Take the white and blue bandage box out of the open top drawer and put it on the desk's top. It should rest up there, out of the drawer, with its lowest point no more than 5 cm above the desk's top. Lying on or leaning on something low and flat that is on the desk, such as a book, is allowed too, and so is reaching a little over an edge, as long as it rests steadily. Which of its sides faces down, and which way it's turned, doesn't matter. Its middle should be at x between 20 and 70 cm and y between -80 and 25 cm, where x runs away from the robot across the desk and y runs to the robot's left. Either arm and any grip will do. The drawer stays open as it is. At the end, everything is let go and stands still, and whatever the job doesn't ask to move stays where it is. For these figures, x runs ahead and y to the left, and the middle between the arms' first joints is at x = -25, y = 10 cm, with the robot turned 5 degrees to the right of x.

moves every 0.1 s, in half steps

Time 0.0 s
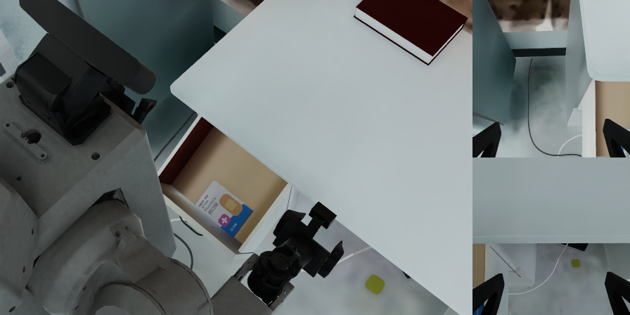C564 R542785350552559561576501435089e440769239 L443785433548560564578504437089e351768313

R485506510495490497491
R471520512487482498491
R457528521482472494485
R457530521478468492490
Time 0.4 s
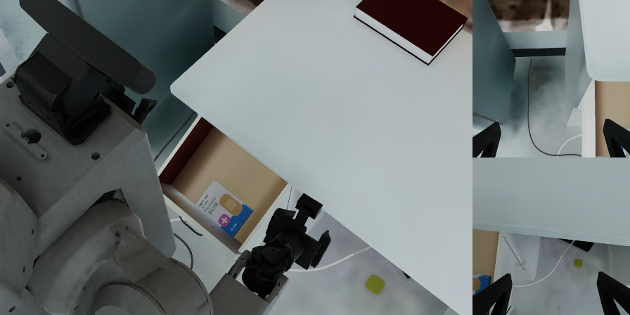C564 R535787355545562564584494446072e446769234 L443785433548560564577504437089e351768313

R453534522478466492485
R455532525479466491491
R458532525478466490486
R458532525477466491491
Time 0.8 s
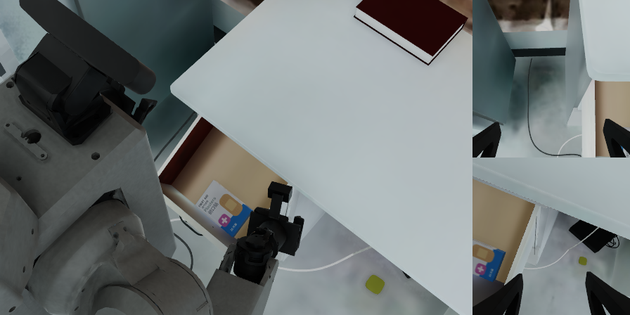C564 R523794361533569564594484469052e462768228 L443785433548560564577504437089e351768313

R463532524479468491485
R465532524481468490490
R465534524478466490485
R467534526478466490491e463530552
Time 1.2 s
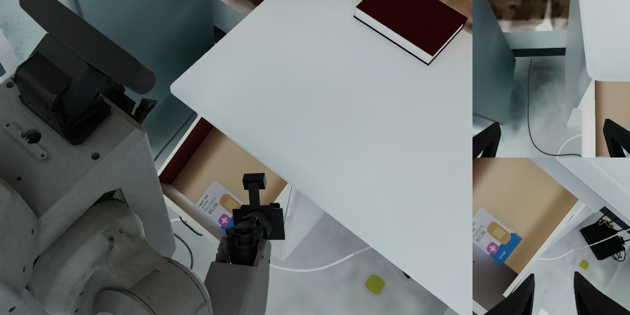C564 R516799366523576561597474495032e476770229 L443785433548560564577504437089e351768313

R461538531479470491492e461534559
R439548539476464497500e496528554
R450544537479466494500
R473534533482470491500
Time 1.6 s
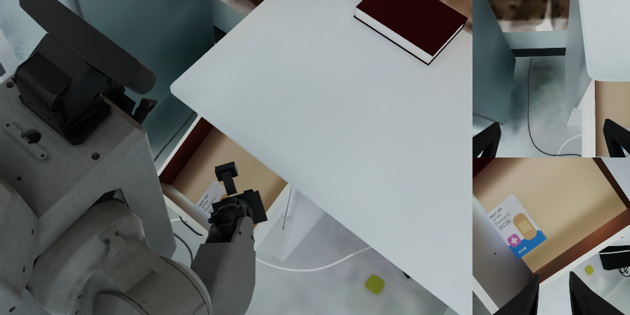C564 R503807373511583555595474520027e473775238 L443785433548560564577504437089e351768313

R482538525481470490500e559514536
R481544524480470488500e552514543
R472548526481468490500
R471548527481468493500
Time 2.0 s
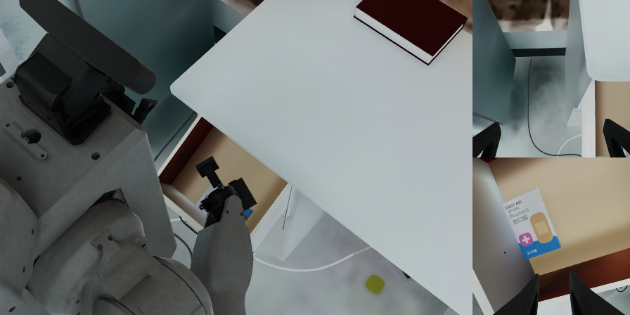C564 R494816379503590544584473548027e486778248 L443785433548560564577504437089e351768313

R488548526481468490500e537514553
R498548528483470489500e515516558
R489552530481472490500
R465556527481468496500
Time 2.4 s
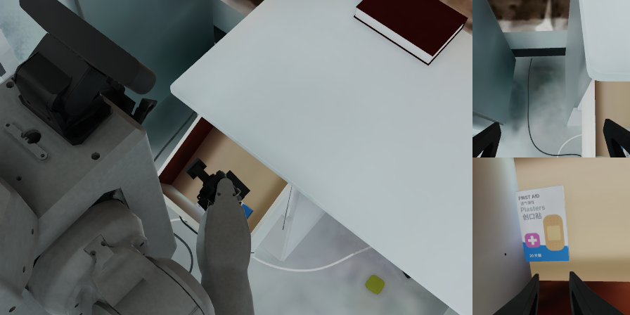C564 R489826383500595531568477570027e492780258 L443785433548560564577504437089e351768313

R486558527489480496500e475514545
R512556527496496495500e442516531
R497554521
R464554504497498505500
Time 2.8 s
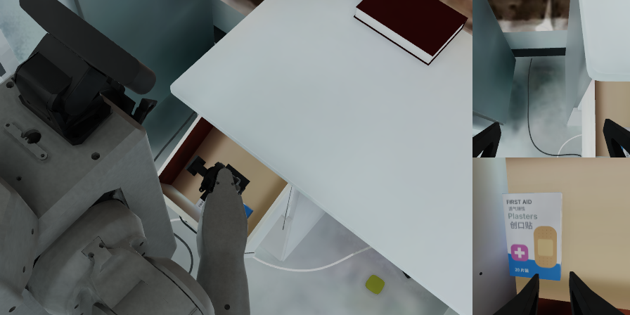C564 R491835390503596529563476574027e488783266 L443785433548560564577504437089e351768313

R479536497
R499526498e461504504
R506526500e460504505
R498526501
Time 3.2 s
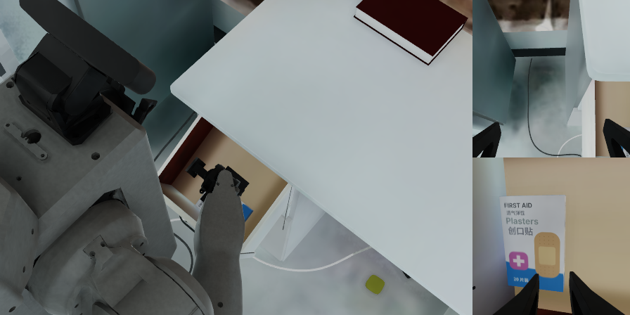C564 R492839391503595530563475574027e482784267 L443785433548560564577504437089e351768313

R485526494
R492524494
R499522496e477502504
R499522496e475502505
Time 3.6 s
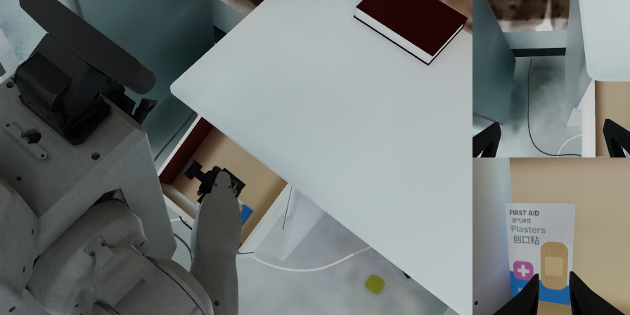C564 R490843392501596529563476574027e480784268 L443785433548560564577504437089e351768313

R497520497
R498514494
R499510493
R499506493
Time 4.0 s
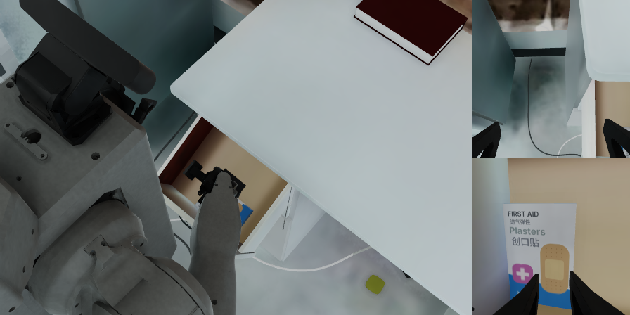C564 R490844392501596529563477574027e478784269 L443785433548560564577504437089e351768313

R499506493
R499506493
R499508493
R499506496
R499504496
hold
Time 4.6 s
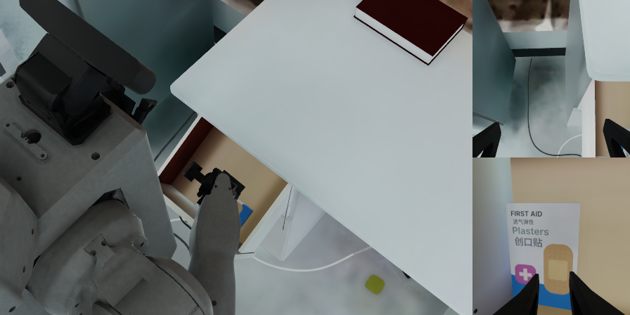C564 R489845391501596529563477574027e478784268 L443785433548560564577504437089e351768313

hold
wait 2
R502514499
R502530499
R500540494
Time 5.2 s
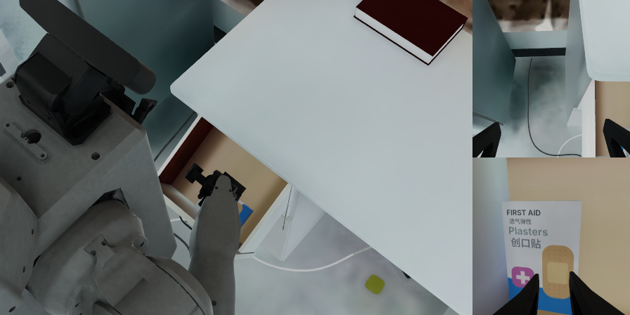C564 R490848391502596529563476574027e477784268 L443785433548560564577504437089e351768313

R496540493
R497534497
R500528503
R504520507
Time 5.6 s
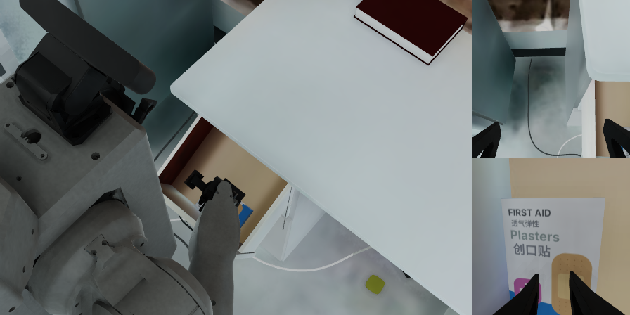C564 R490855390502596528563477574027e476784269 L443785433548560564577504437089e351768313

R505516509
R515504511
R520496512
R523490518503500497522
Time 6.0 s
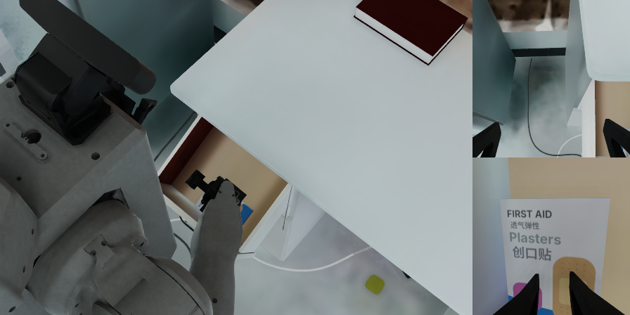C564 R490856391499596527563479575030e476784270 L443785433548560564577504437089e351768313

R528486524506500492522
R535484526511500488533
R542484528513502484523
R542488525514502483535
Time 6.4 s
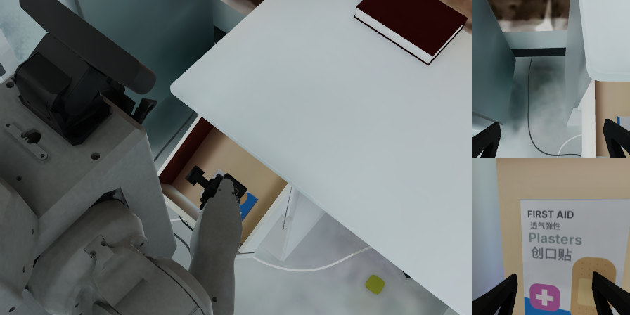C564 R491854395502594533562473574071e476784270 L443785433548560564577504437089e351768313

R534494516513502484525
R532500513520502478514
R525508508525502474500
R512500505523502478500
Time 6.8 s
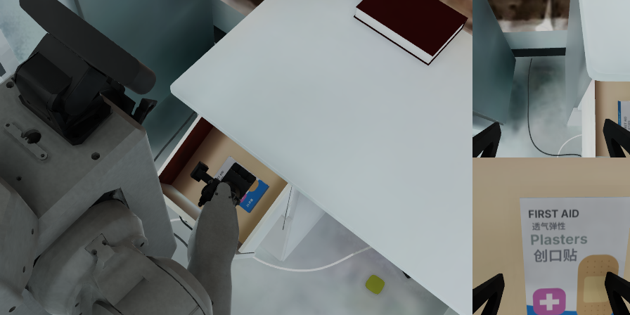C564 R498851400517586549557451566089e474784269 L443785433548560564577504437089e351768313

R494496500517500483500
R497492505509500489500
R499492508
R506492513
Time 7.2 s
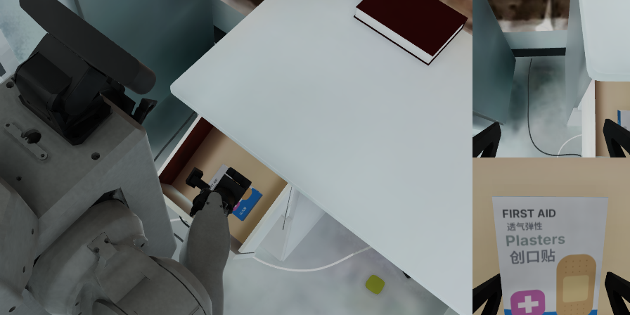C564 R496852399522582553554445563089e471784265 L443785433548560564577504437089e351768313

R508492512
R508492509
R505496506
R503498503
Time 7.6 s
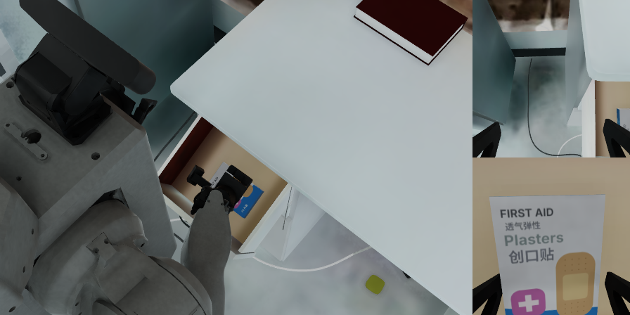C564 R497851400522582553554444563089e472784266 L443785433548560564577504437089e351768313

R503496503
R503498503
hold
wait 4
R503502503498496501500
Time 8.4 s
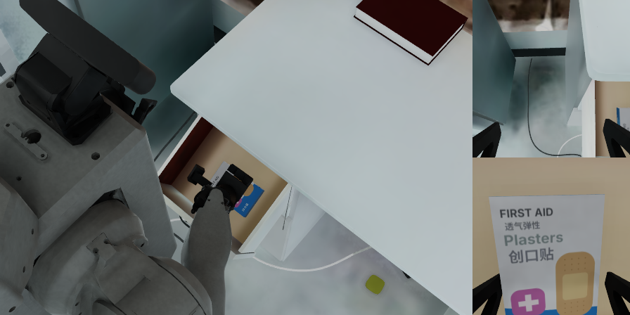C564 R497851401522582553553444563089e472784267 L443785433548560564577504437089e351768313

R504504507496494501500
R509504511494496502500
R512504511
R509504508494500505500
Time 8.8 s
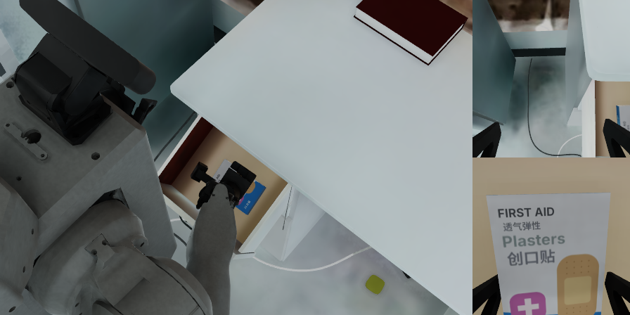C564 R499852402521584550553447566089e475784270 L443785433548560564577504437089e351768313

R504506505489500509500
R502504506486500512500
R503500510488500513500
R504500507494500508493
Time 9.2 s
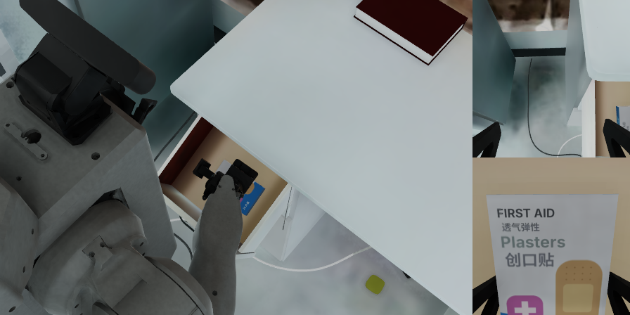C564 R499853403514589543556457571088e477785274 L443785433548560564577504437089e351768313

R504498505498500501493
R499502498500500500486
R499502498501500502486
R497502497500500503486
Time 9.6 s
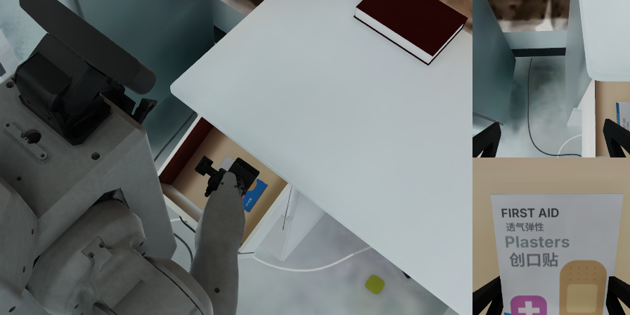C564 R500852404514589543556457571082e478785275 L443785433548560564577504437089e351768313

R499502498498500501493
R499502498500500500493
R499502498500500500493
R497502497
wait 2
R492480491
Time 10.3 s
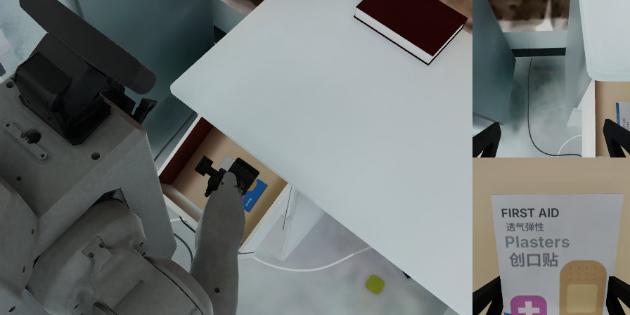C564 R500852404514589543556458571082e478785274 L443785433548560564577504437089e351768313

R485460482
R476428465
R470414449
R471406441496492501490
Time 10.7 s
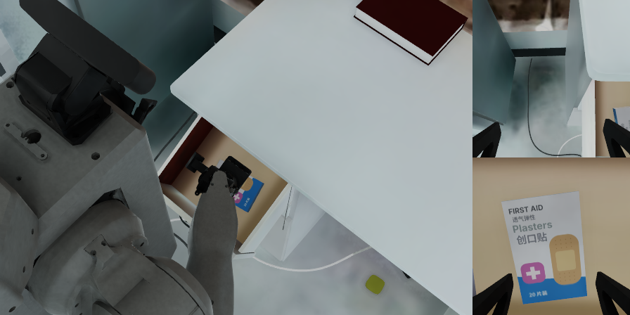C564 R493837398512590543557459571073e478784267 L443785433548560564577504437089e351768313

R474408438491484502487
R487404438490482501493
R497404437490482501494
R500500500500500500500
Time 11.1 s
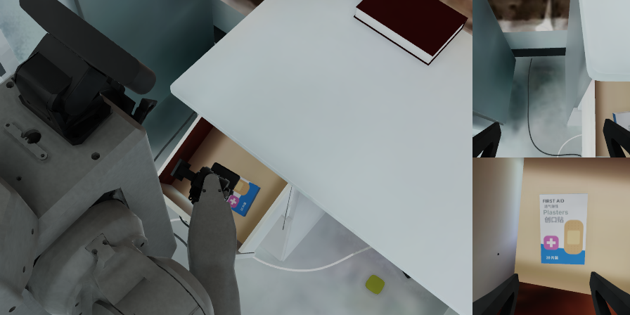C564 R489821386505592538549465579061e485782259 L443785433548560564577504437089e351768313

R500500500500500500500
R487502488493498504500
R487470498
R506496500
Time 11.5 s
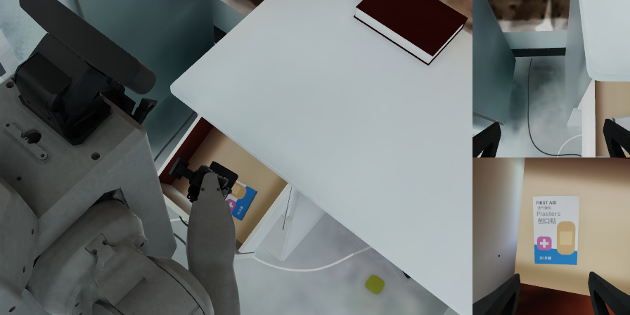C564 R487820386503593537550467580060e485782259 L443785433548560564577504437089e351768313

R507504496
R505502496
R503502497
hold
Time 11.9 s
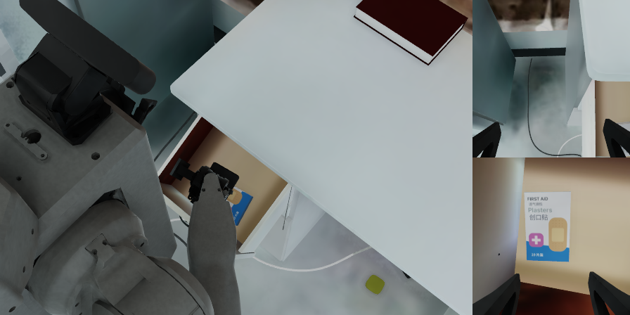C564 R487820386504593536550467580060e485782259 L443785433548560564577504437089e351768313

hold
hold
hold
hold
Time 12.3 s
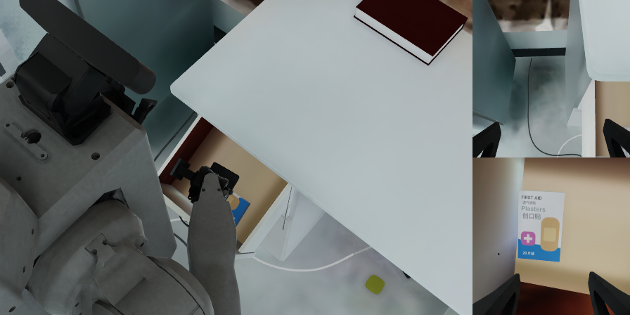C564 R487820386504593536549467580060e485782259 L443785433548560564577504437089e351768313

R502526506498502501493
R500550513495502504493
R499564514494504505486
R494560521494504505486
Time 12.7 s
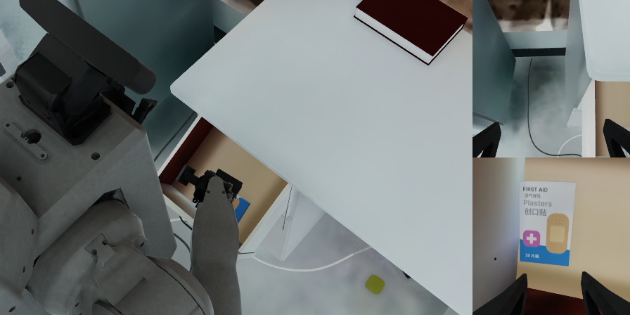C564 R490832386505595532551470580043e484782261 L443785433548560564577504437089e351768313

R492554525494504505486
R494554526497504505487
R494556524497504505491
R493558519494504505500
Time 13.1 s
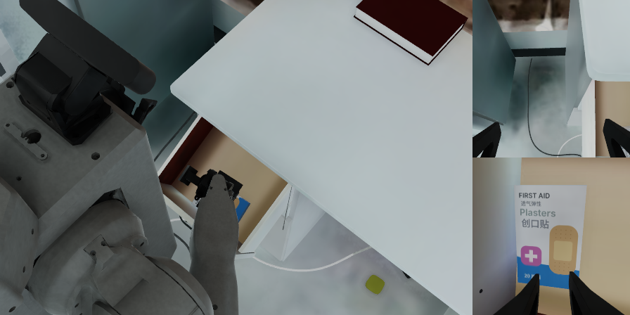C564 R489843390503596528554475580026e481784266 L443785433548560564577504437089e351768313

R494558521494504505500
R497556524497504505500
R497540521
R497528515
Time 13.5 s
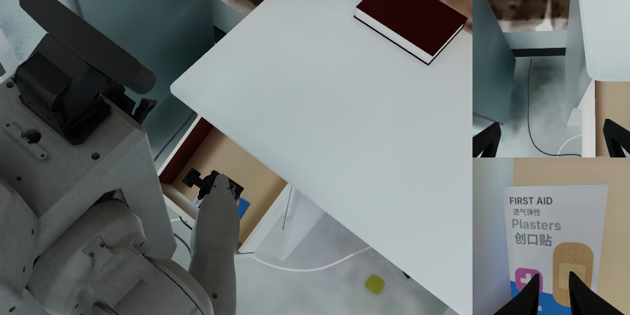C564 R490854392502597525556478580026e479784272 L443785433548560564577504437089e351768313

R499516514
R502512514
R509502516
R517492520
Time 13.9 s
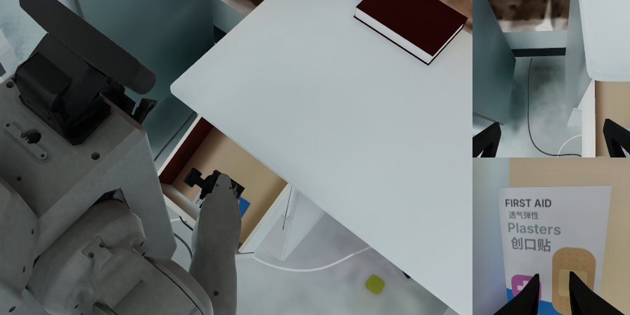C564 R490856393501597525556479580026e479785273 L443785433548560564577504437089e351768313

R521488522506500498522
R525484526509500492522
R529486525512500490534
R533486524515502487523
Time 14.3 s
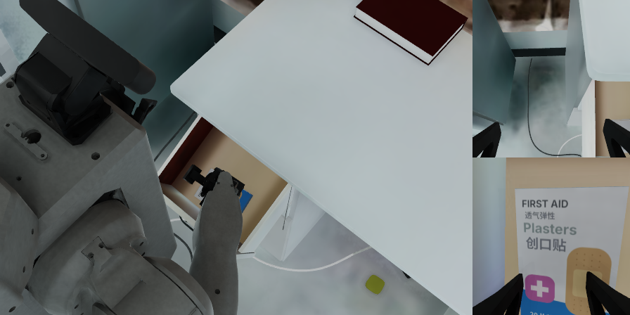C564 R490854396501596529555476580060e479785274 L443785433548560564577504437089e351768313

R532490523517502486535
R525498511514502486525
R519504507520502483513
R519508507526500478500
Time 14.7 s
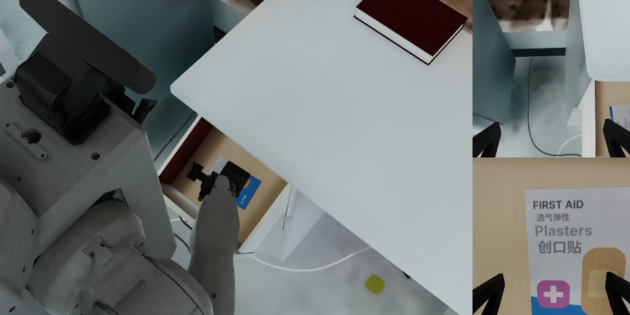C564 R494852401511589543552458574088e478784271 L443785433548560564577504437089e351768313

R511500504524500479500
R500492500520500483500
R493492504511498491500
R495492510
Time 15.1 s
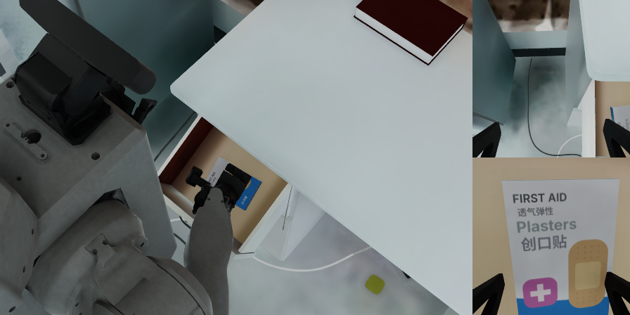C564 R496852401521582553547444568089e475784267 L443785433548560564577504437089e351768313

R497494515
R501492517
R500492513
R500494506
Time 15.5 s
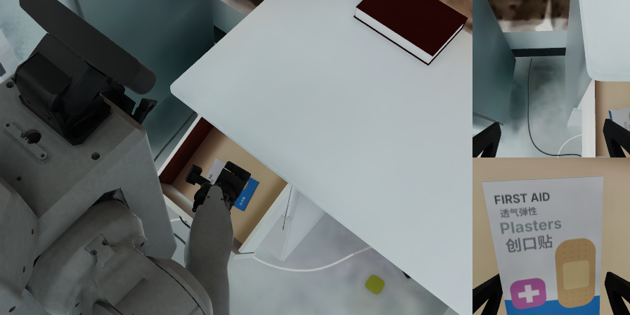C564 R496851403521582553546444569089e476784268 L443785433548560564577504437089e351768313

R498498504
R497498503
R497496505
R498498504
R498498504
R498498504
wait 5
R501502504496492498500
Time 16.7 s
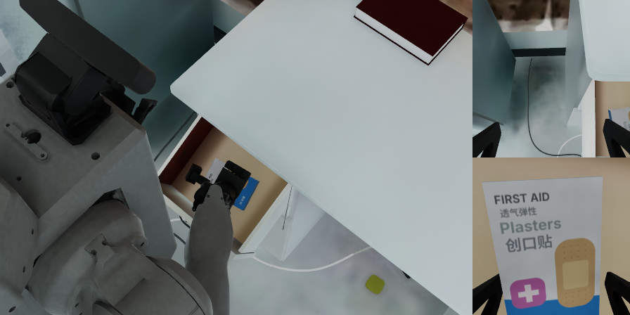C564 R496851403520583553546445569089e476784269 L443785433548560564577504437089e351768313

R502504509493484498500
R509502514493490498500
R517502511494498500500
R514504507493500504500
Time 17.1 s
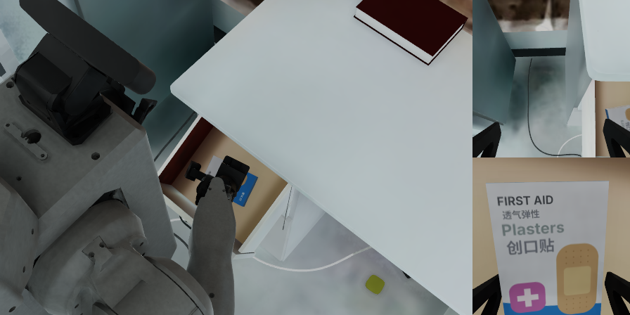C564 R496851406517585550542448575089e479784272 L443785433548560564577504437089e351768313

R508506504490502506500
R507504505486502509500
R504504505485502510500
R502498509492502506493
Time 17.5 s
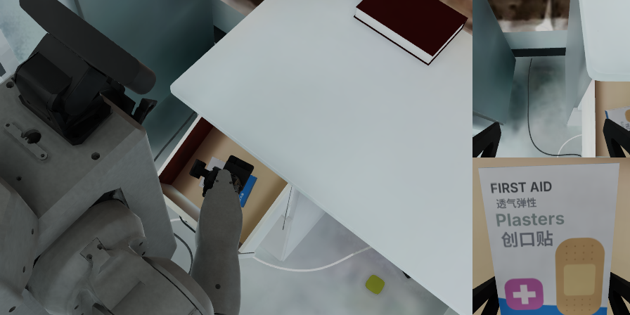C564 R497853405513590541544458579088e482785276 L443785433548560564577504437089e351768313

R504496507500500503493
R500500500501500502486
R499502496498500501486
R499502496500500500486
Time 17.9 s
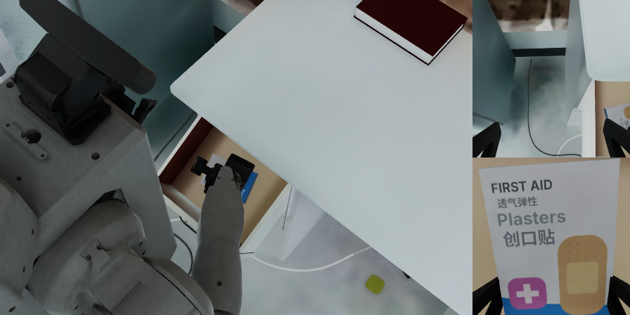C564 R498852406512590541545458579083e482785277 L443785433548560564577504437089e351768313

R500502497500500500493
R497502497498500501493
R499500498500500500493
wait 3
R492480491
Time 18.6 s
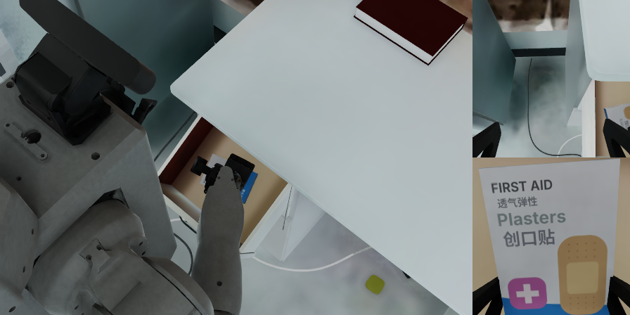C564 R498852406512590541545458579083e482785277 L443785433548560564577504437089e351768313

R485462482
R473428468
R467416449
R467408439496494501490
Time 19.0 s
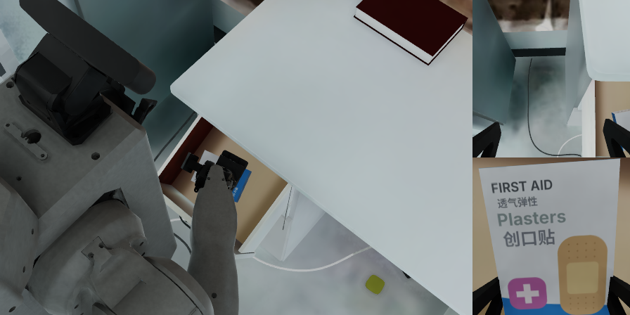C564 R492837400511591541545459579083e483784270 L443785433548560564577504437089e351768313

R471406438493488504490
R487404438491486502490
R495402439491484502490
R511408433490484501490
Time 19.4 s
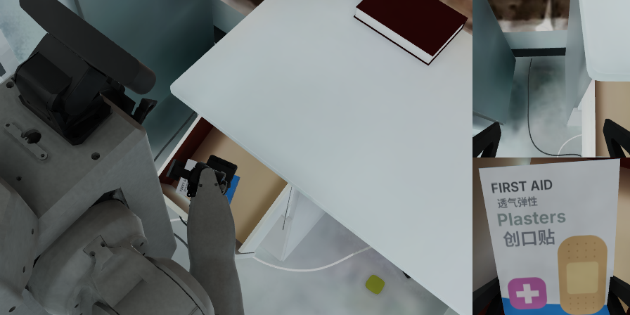C564 R486819386503594534538468587083e490781261 L443785433548560564577504437089e351768313

R523412428491484502490
R541416428491484502490
R551420428490484501490e594464460
R544414437488484502490e603462476
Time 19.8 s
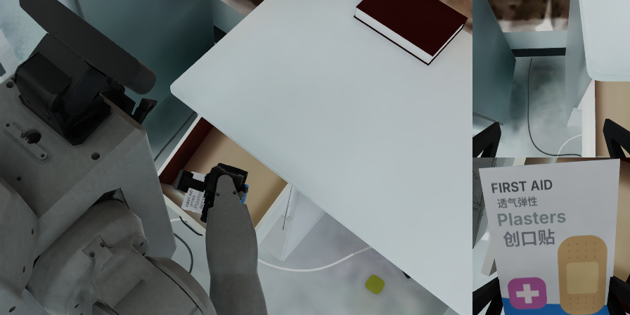C564 R492803372496596526529476593083e503777254 L443785433548560564577504437089e351768313

R544400447490484501490
R539386469493484501490
R530386480493484501490e639442537
R537394513493484504490e693406567
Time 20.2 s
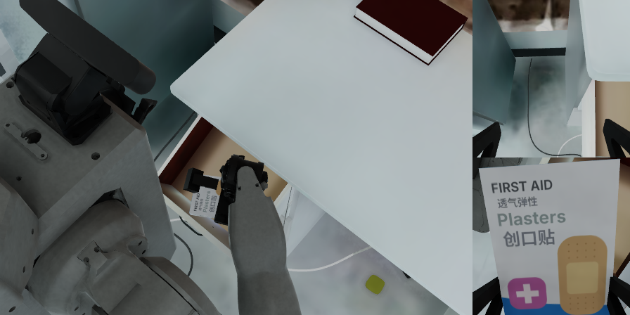C564 R496784365490598519520483596083e520771256 L443785433548560564577504437089e351768313

R560394531488482502490e723370587
R587408547487484500490e715362596
R600414565486482502490e695364607
R607420577484482503490e678366614
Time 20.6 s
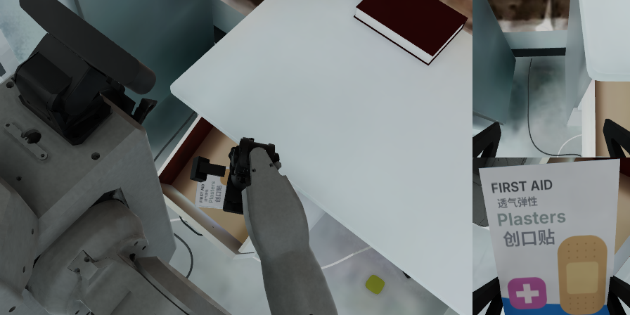C564 R501778369488598516514486598083e537762264 L443785433548560564577504437089e351768313

R598430569486486502490e656372598
R607438580486484502490e641378601
R613446593486484502490e626384606
R619454604486484502490e611390610
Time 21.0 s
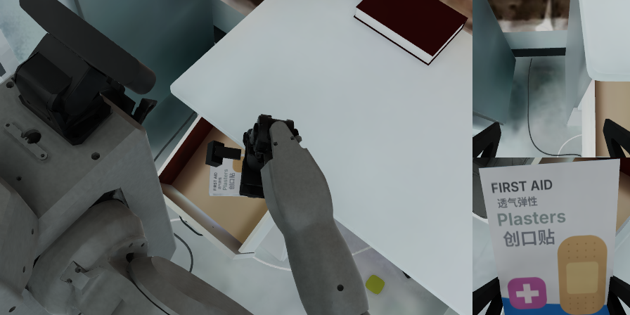C564 R508774375485598510508491599083e549753273 L443785433548560564577504437089e351768313

R603460588488488502490e596396592
R586464574491490502490e585402572
R587472578491490502490e573410574
R592482584491488502490e561420579
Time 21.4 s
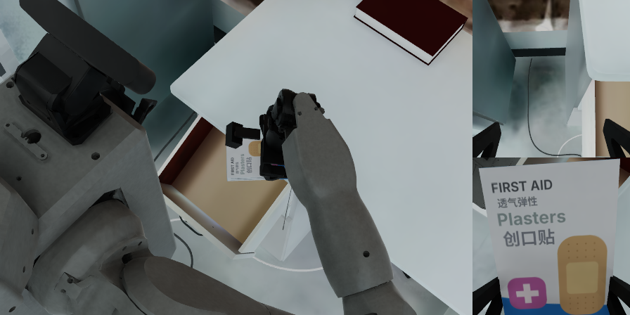C564 R516772384483598504502497600083e558744282 L443785433548560564577504437089e351768313

R595488590491488502490e548428585
R575490573494492500490e540436566
R566498572e531448558
R554504567e520460551
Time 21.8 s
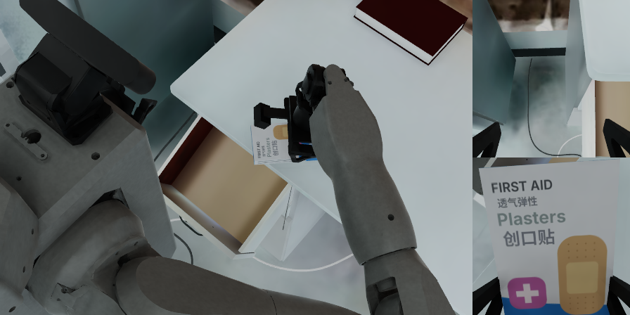C564 R530774395483599499498501600083e565734291 L443785433548560564577504437089e351768313

R542506556
R529506538
R515506524e514470520
R509512516e517466514
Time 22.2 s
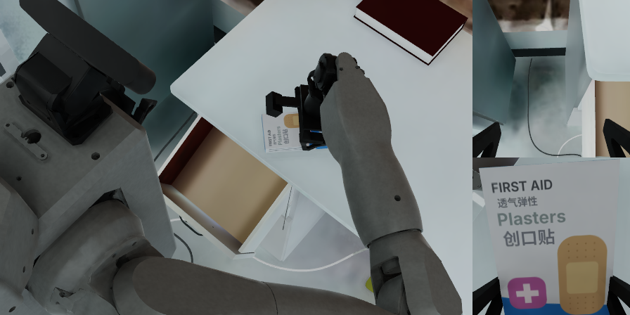C564 R533777401482598498497501600083e566731297 L443785433548560564577504437089e351768313

R513510512
R517500517
R513506512
R506512508e512474508
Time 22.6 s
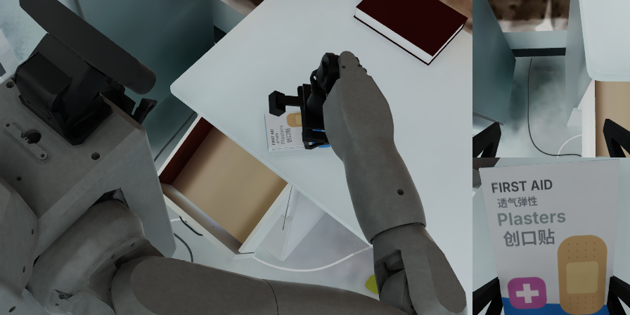C564 R536779403483598499498500600083e567728298 L443785433548560564577504437089e351768313

R506514508e515470508
R512504508
R514496514
R508498509
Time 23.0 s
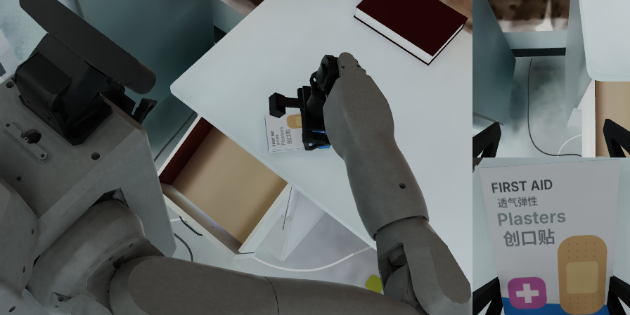C564 R536781404483598499497501600083e569725299 L443785433548560564577504437089e351768313

Re505490503
Re505488503
R501496502
R503494503
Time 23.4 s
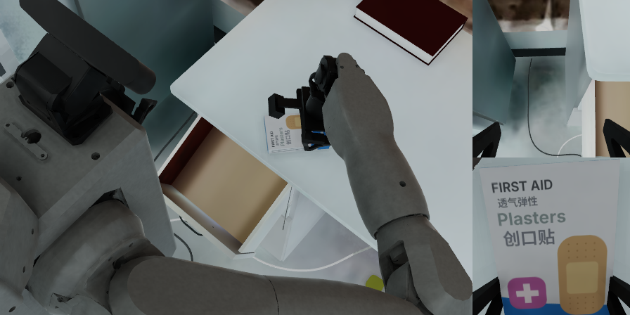C564 R536782404483598499497501600083e569724300 L443785433548560564577504437089e351768313

R503496503
hold
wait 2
R500506500
R500512500
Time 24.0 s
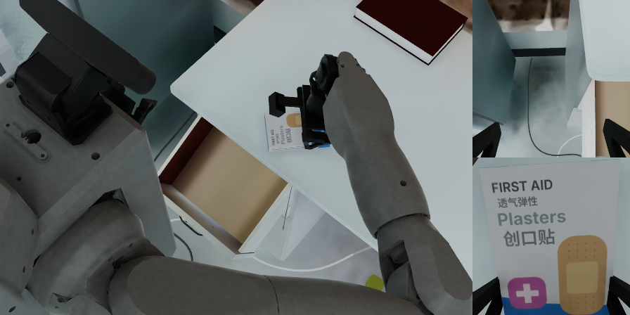C564 R536781405483599500497500600083e569724300 L443785433548560564577504437089e351768313

R499512498
R500514500e505490503
R499518498e505488503
R500512497
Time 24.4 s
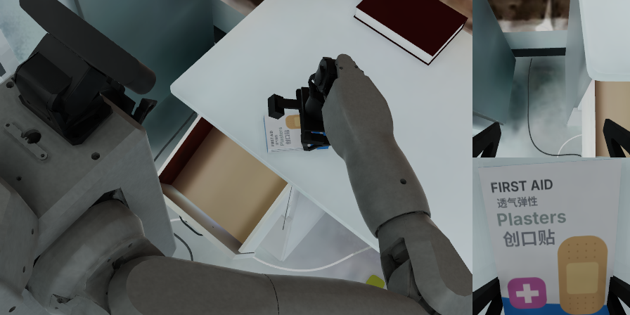C564 R536783405483598500497500600083e570723300 L443785433548560564577504437089e351768313

R503510500
R503516497
R500518497
R500500500
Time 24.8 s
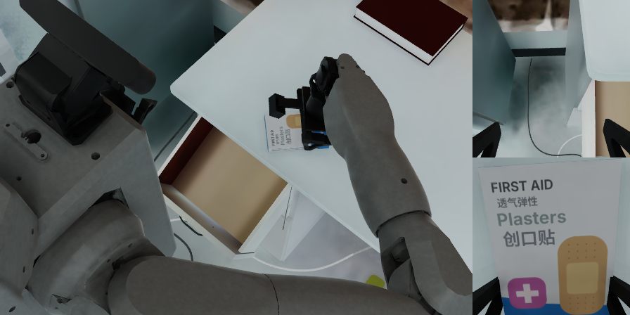C564 R536783406482598500497499600083e570723300 L443785433548560564577504437089e351768313

R500500500
hold
R497506497
R499506498500500500514
R500506497500500500508
R500506497500500500506
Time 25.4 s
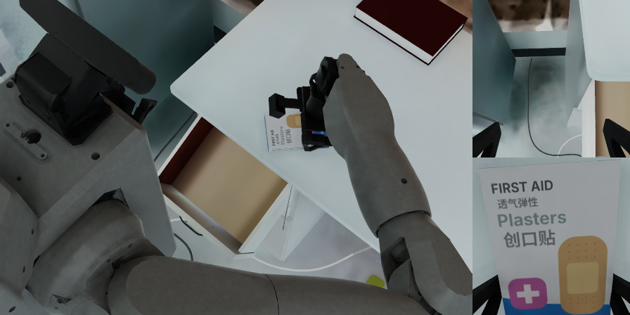C564 R536783406482598500497499600089e570723300 L443785433548560564577504437089e351768313

R500504497
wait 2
R502490499
R500478500
R498448501
R499424498
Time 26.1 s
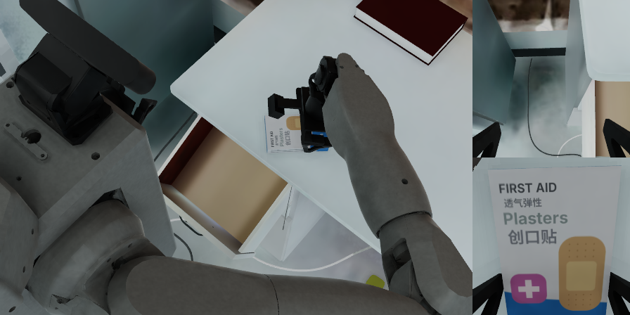C564 R535780404482598499497501600089e571721299 L443785433548560564577504437089e351768313

R502398490
R505390478e527434480
R504414458e528436465
R508432451
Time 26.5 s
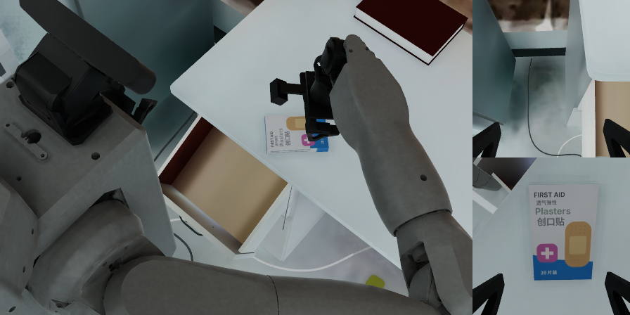C564 R536761400483599501497499600089e575711296 L443785433548560564577504437089e351768313

R505460469
R502490487
R497504497
R493502501
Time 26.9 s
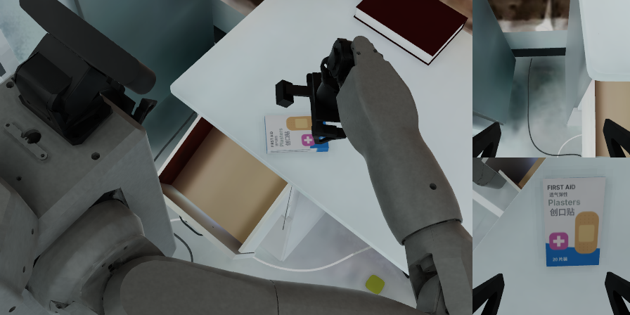C564 R538757396484599501498498600089e576708292 L443785433548560564577504437089e351768313

R493500501
R493500501
R494500500
R497500500
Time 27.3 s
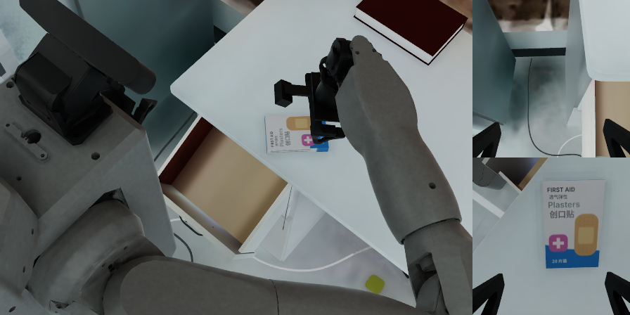C564 R537758397483599501498499600089e576709292 L443785433548560564577504437089e351768313

hold
hold
hold
hold
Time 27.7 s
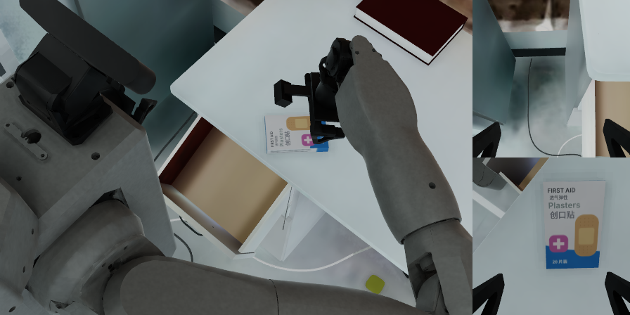C564 R537758397483599501498499600089e576709292 L443785433548560564577504437089e351768313

hold
hold
hold
hold
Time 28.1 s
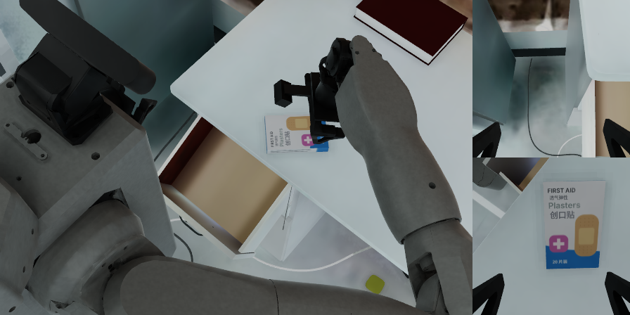C564 R537758396483599501498499600089e576709292 L443785433548560564577504437089e351768313

hold
hold
hold
hold
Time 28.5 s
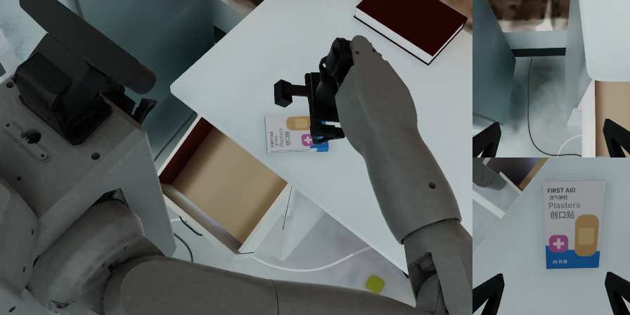C564 R537758397483599501498499600089e576709292 L443785433548560564577504437089e351768313

done
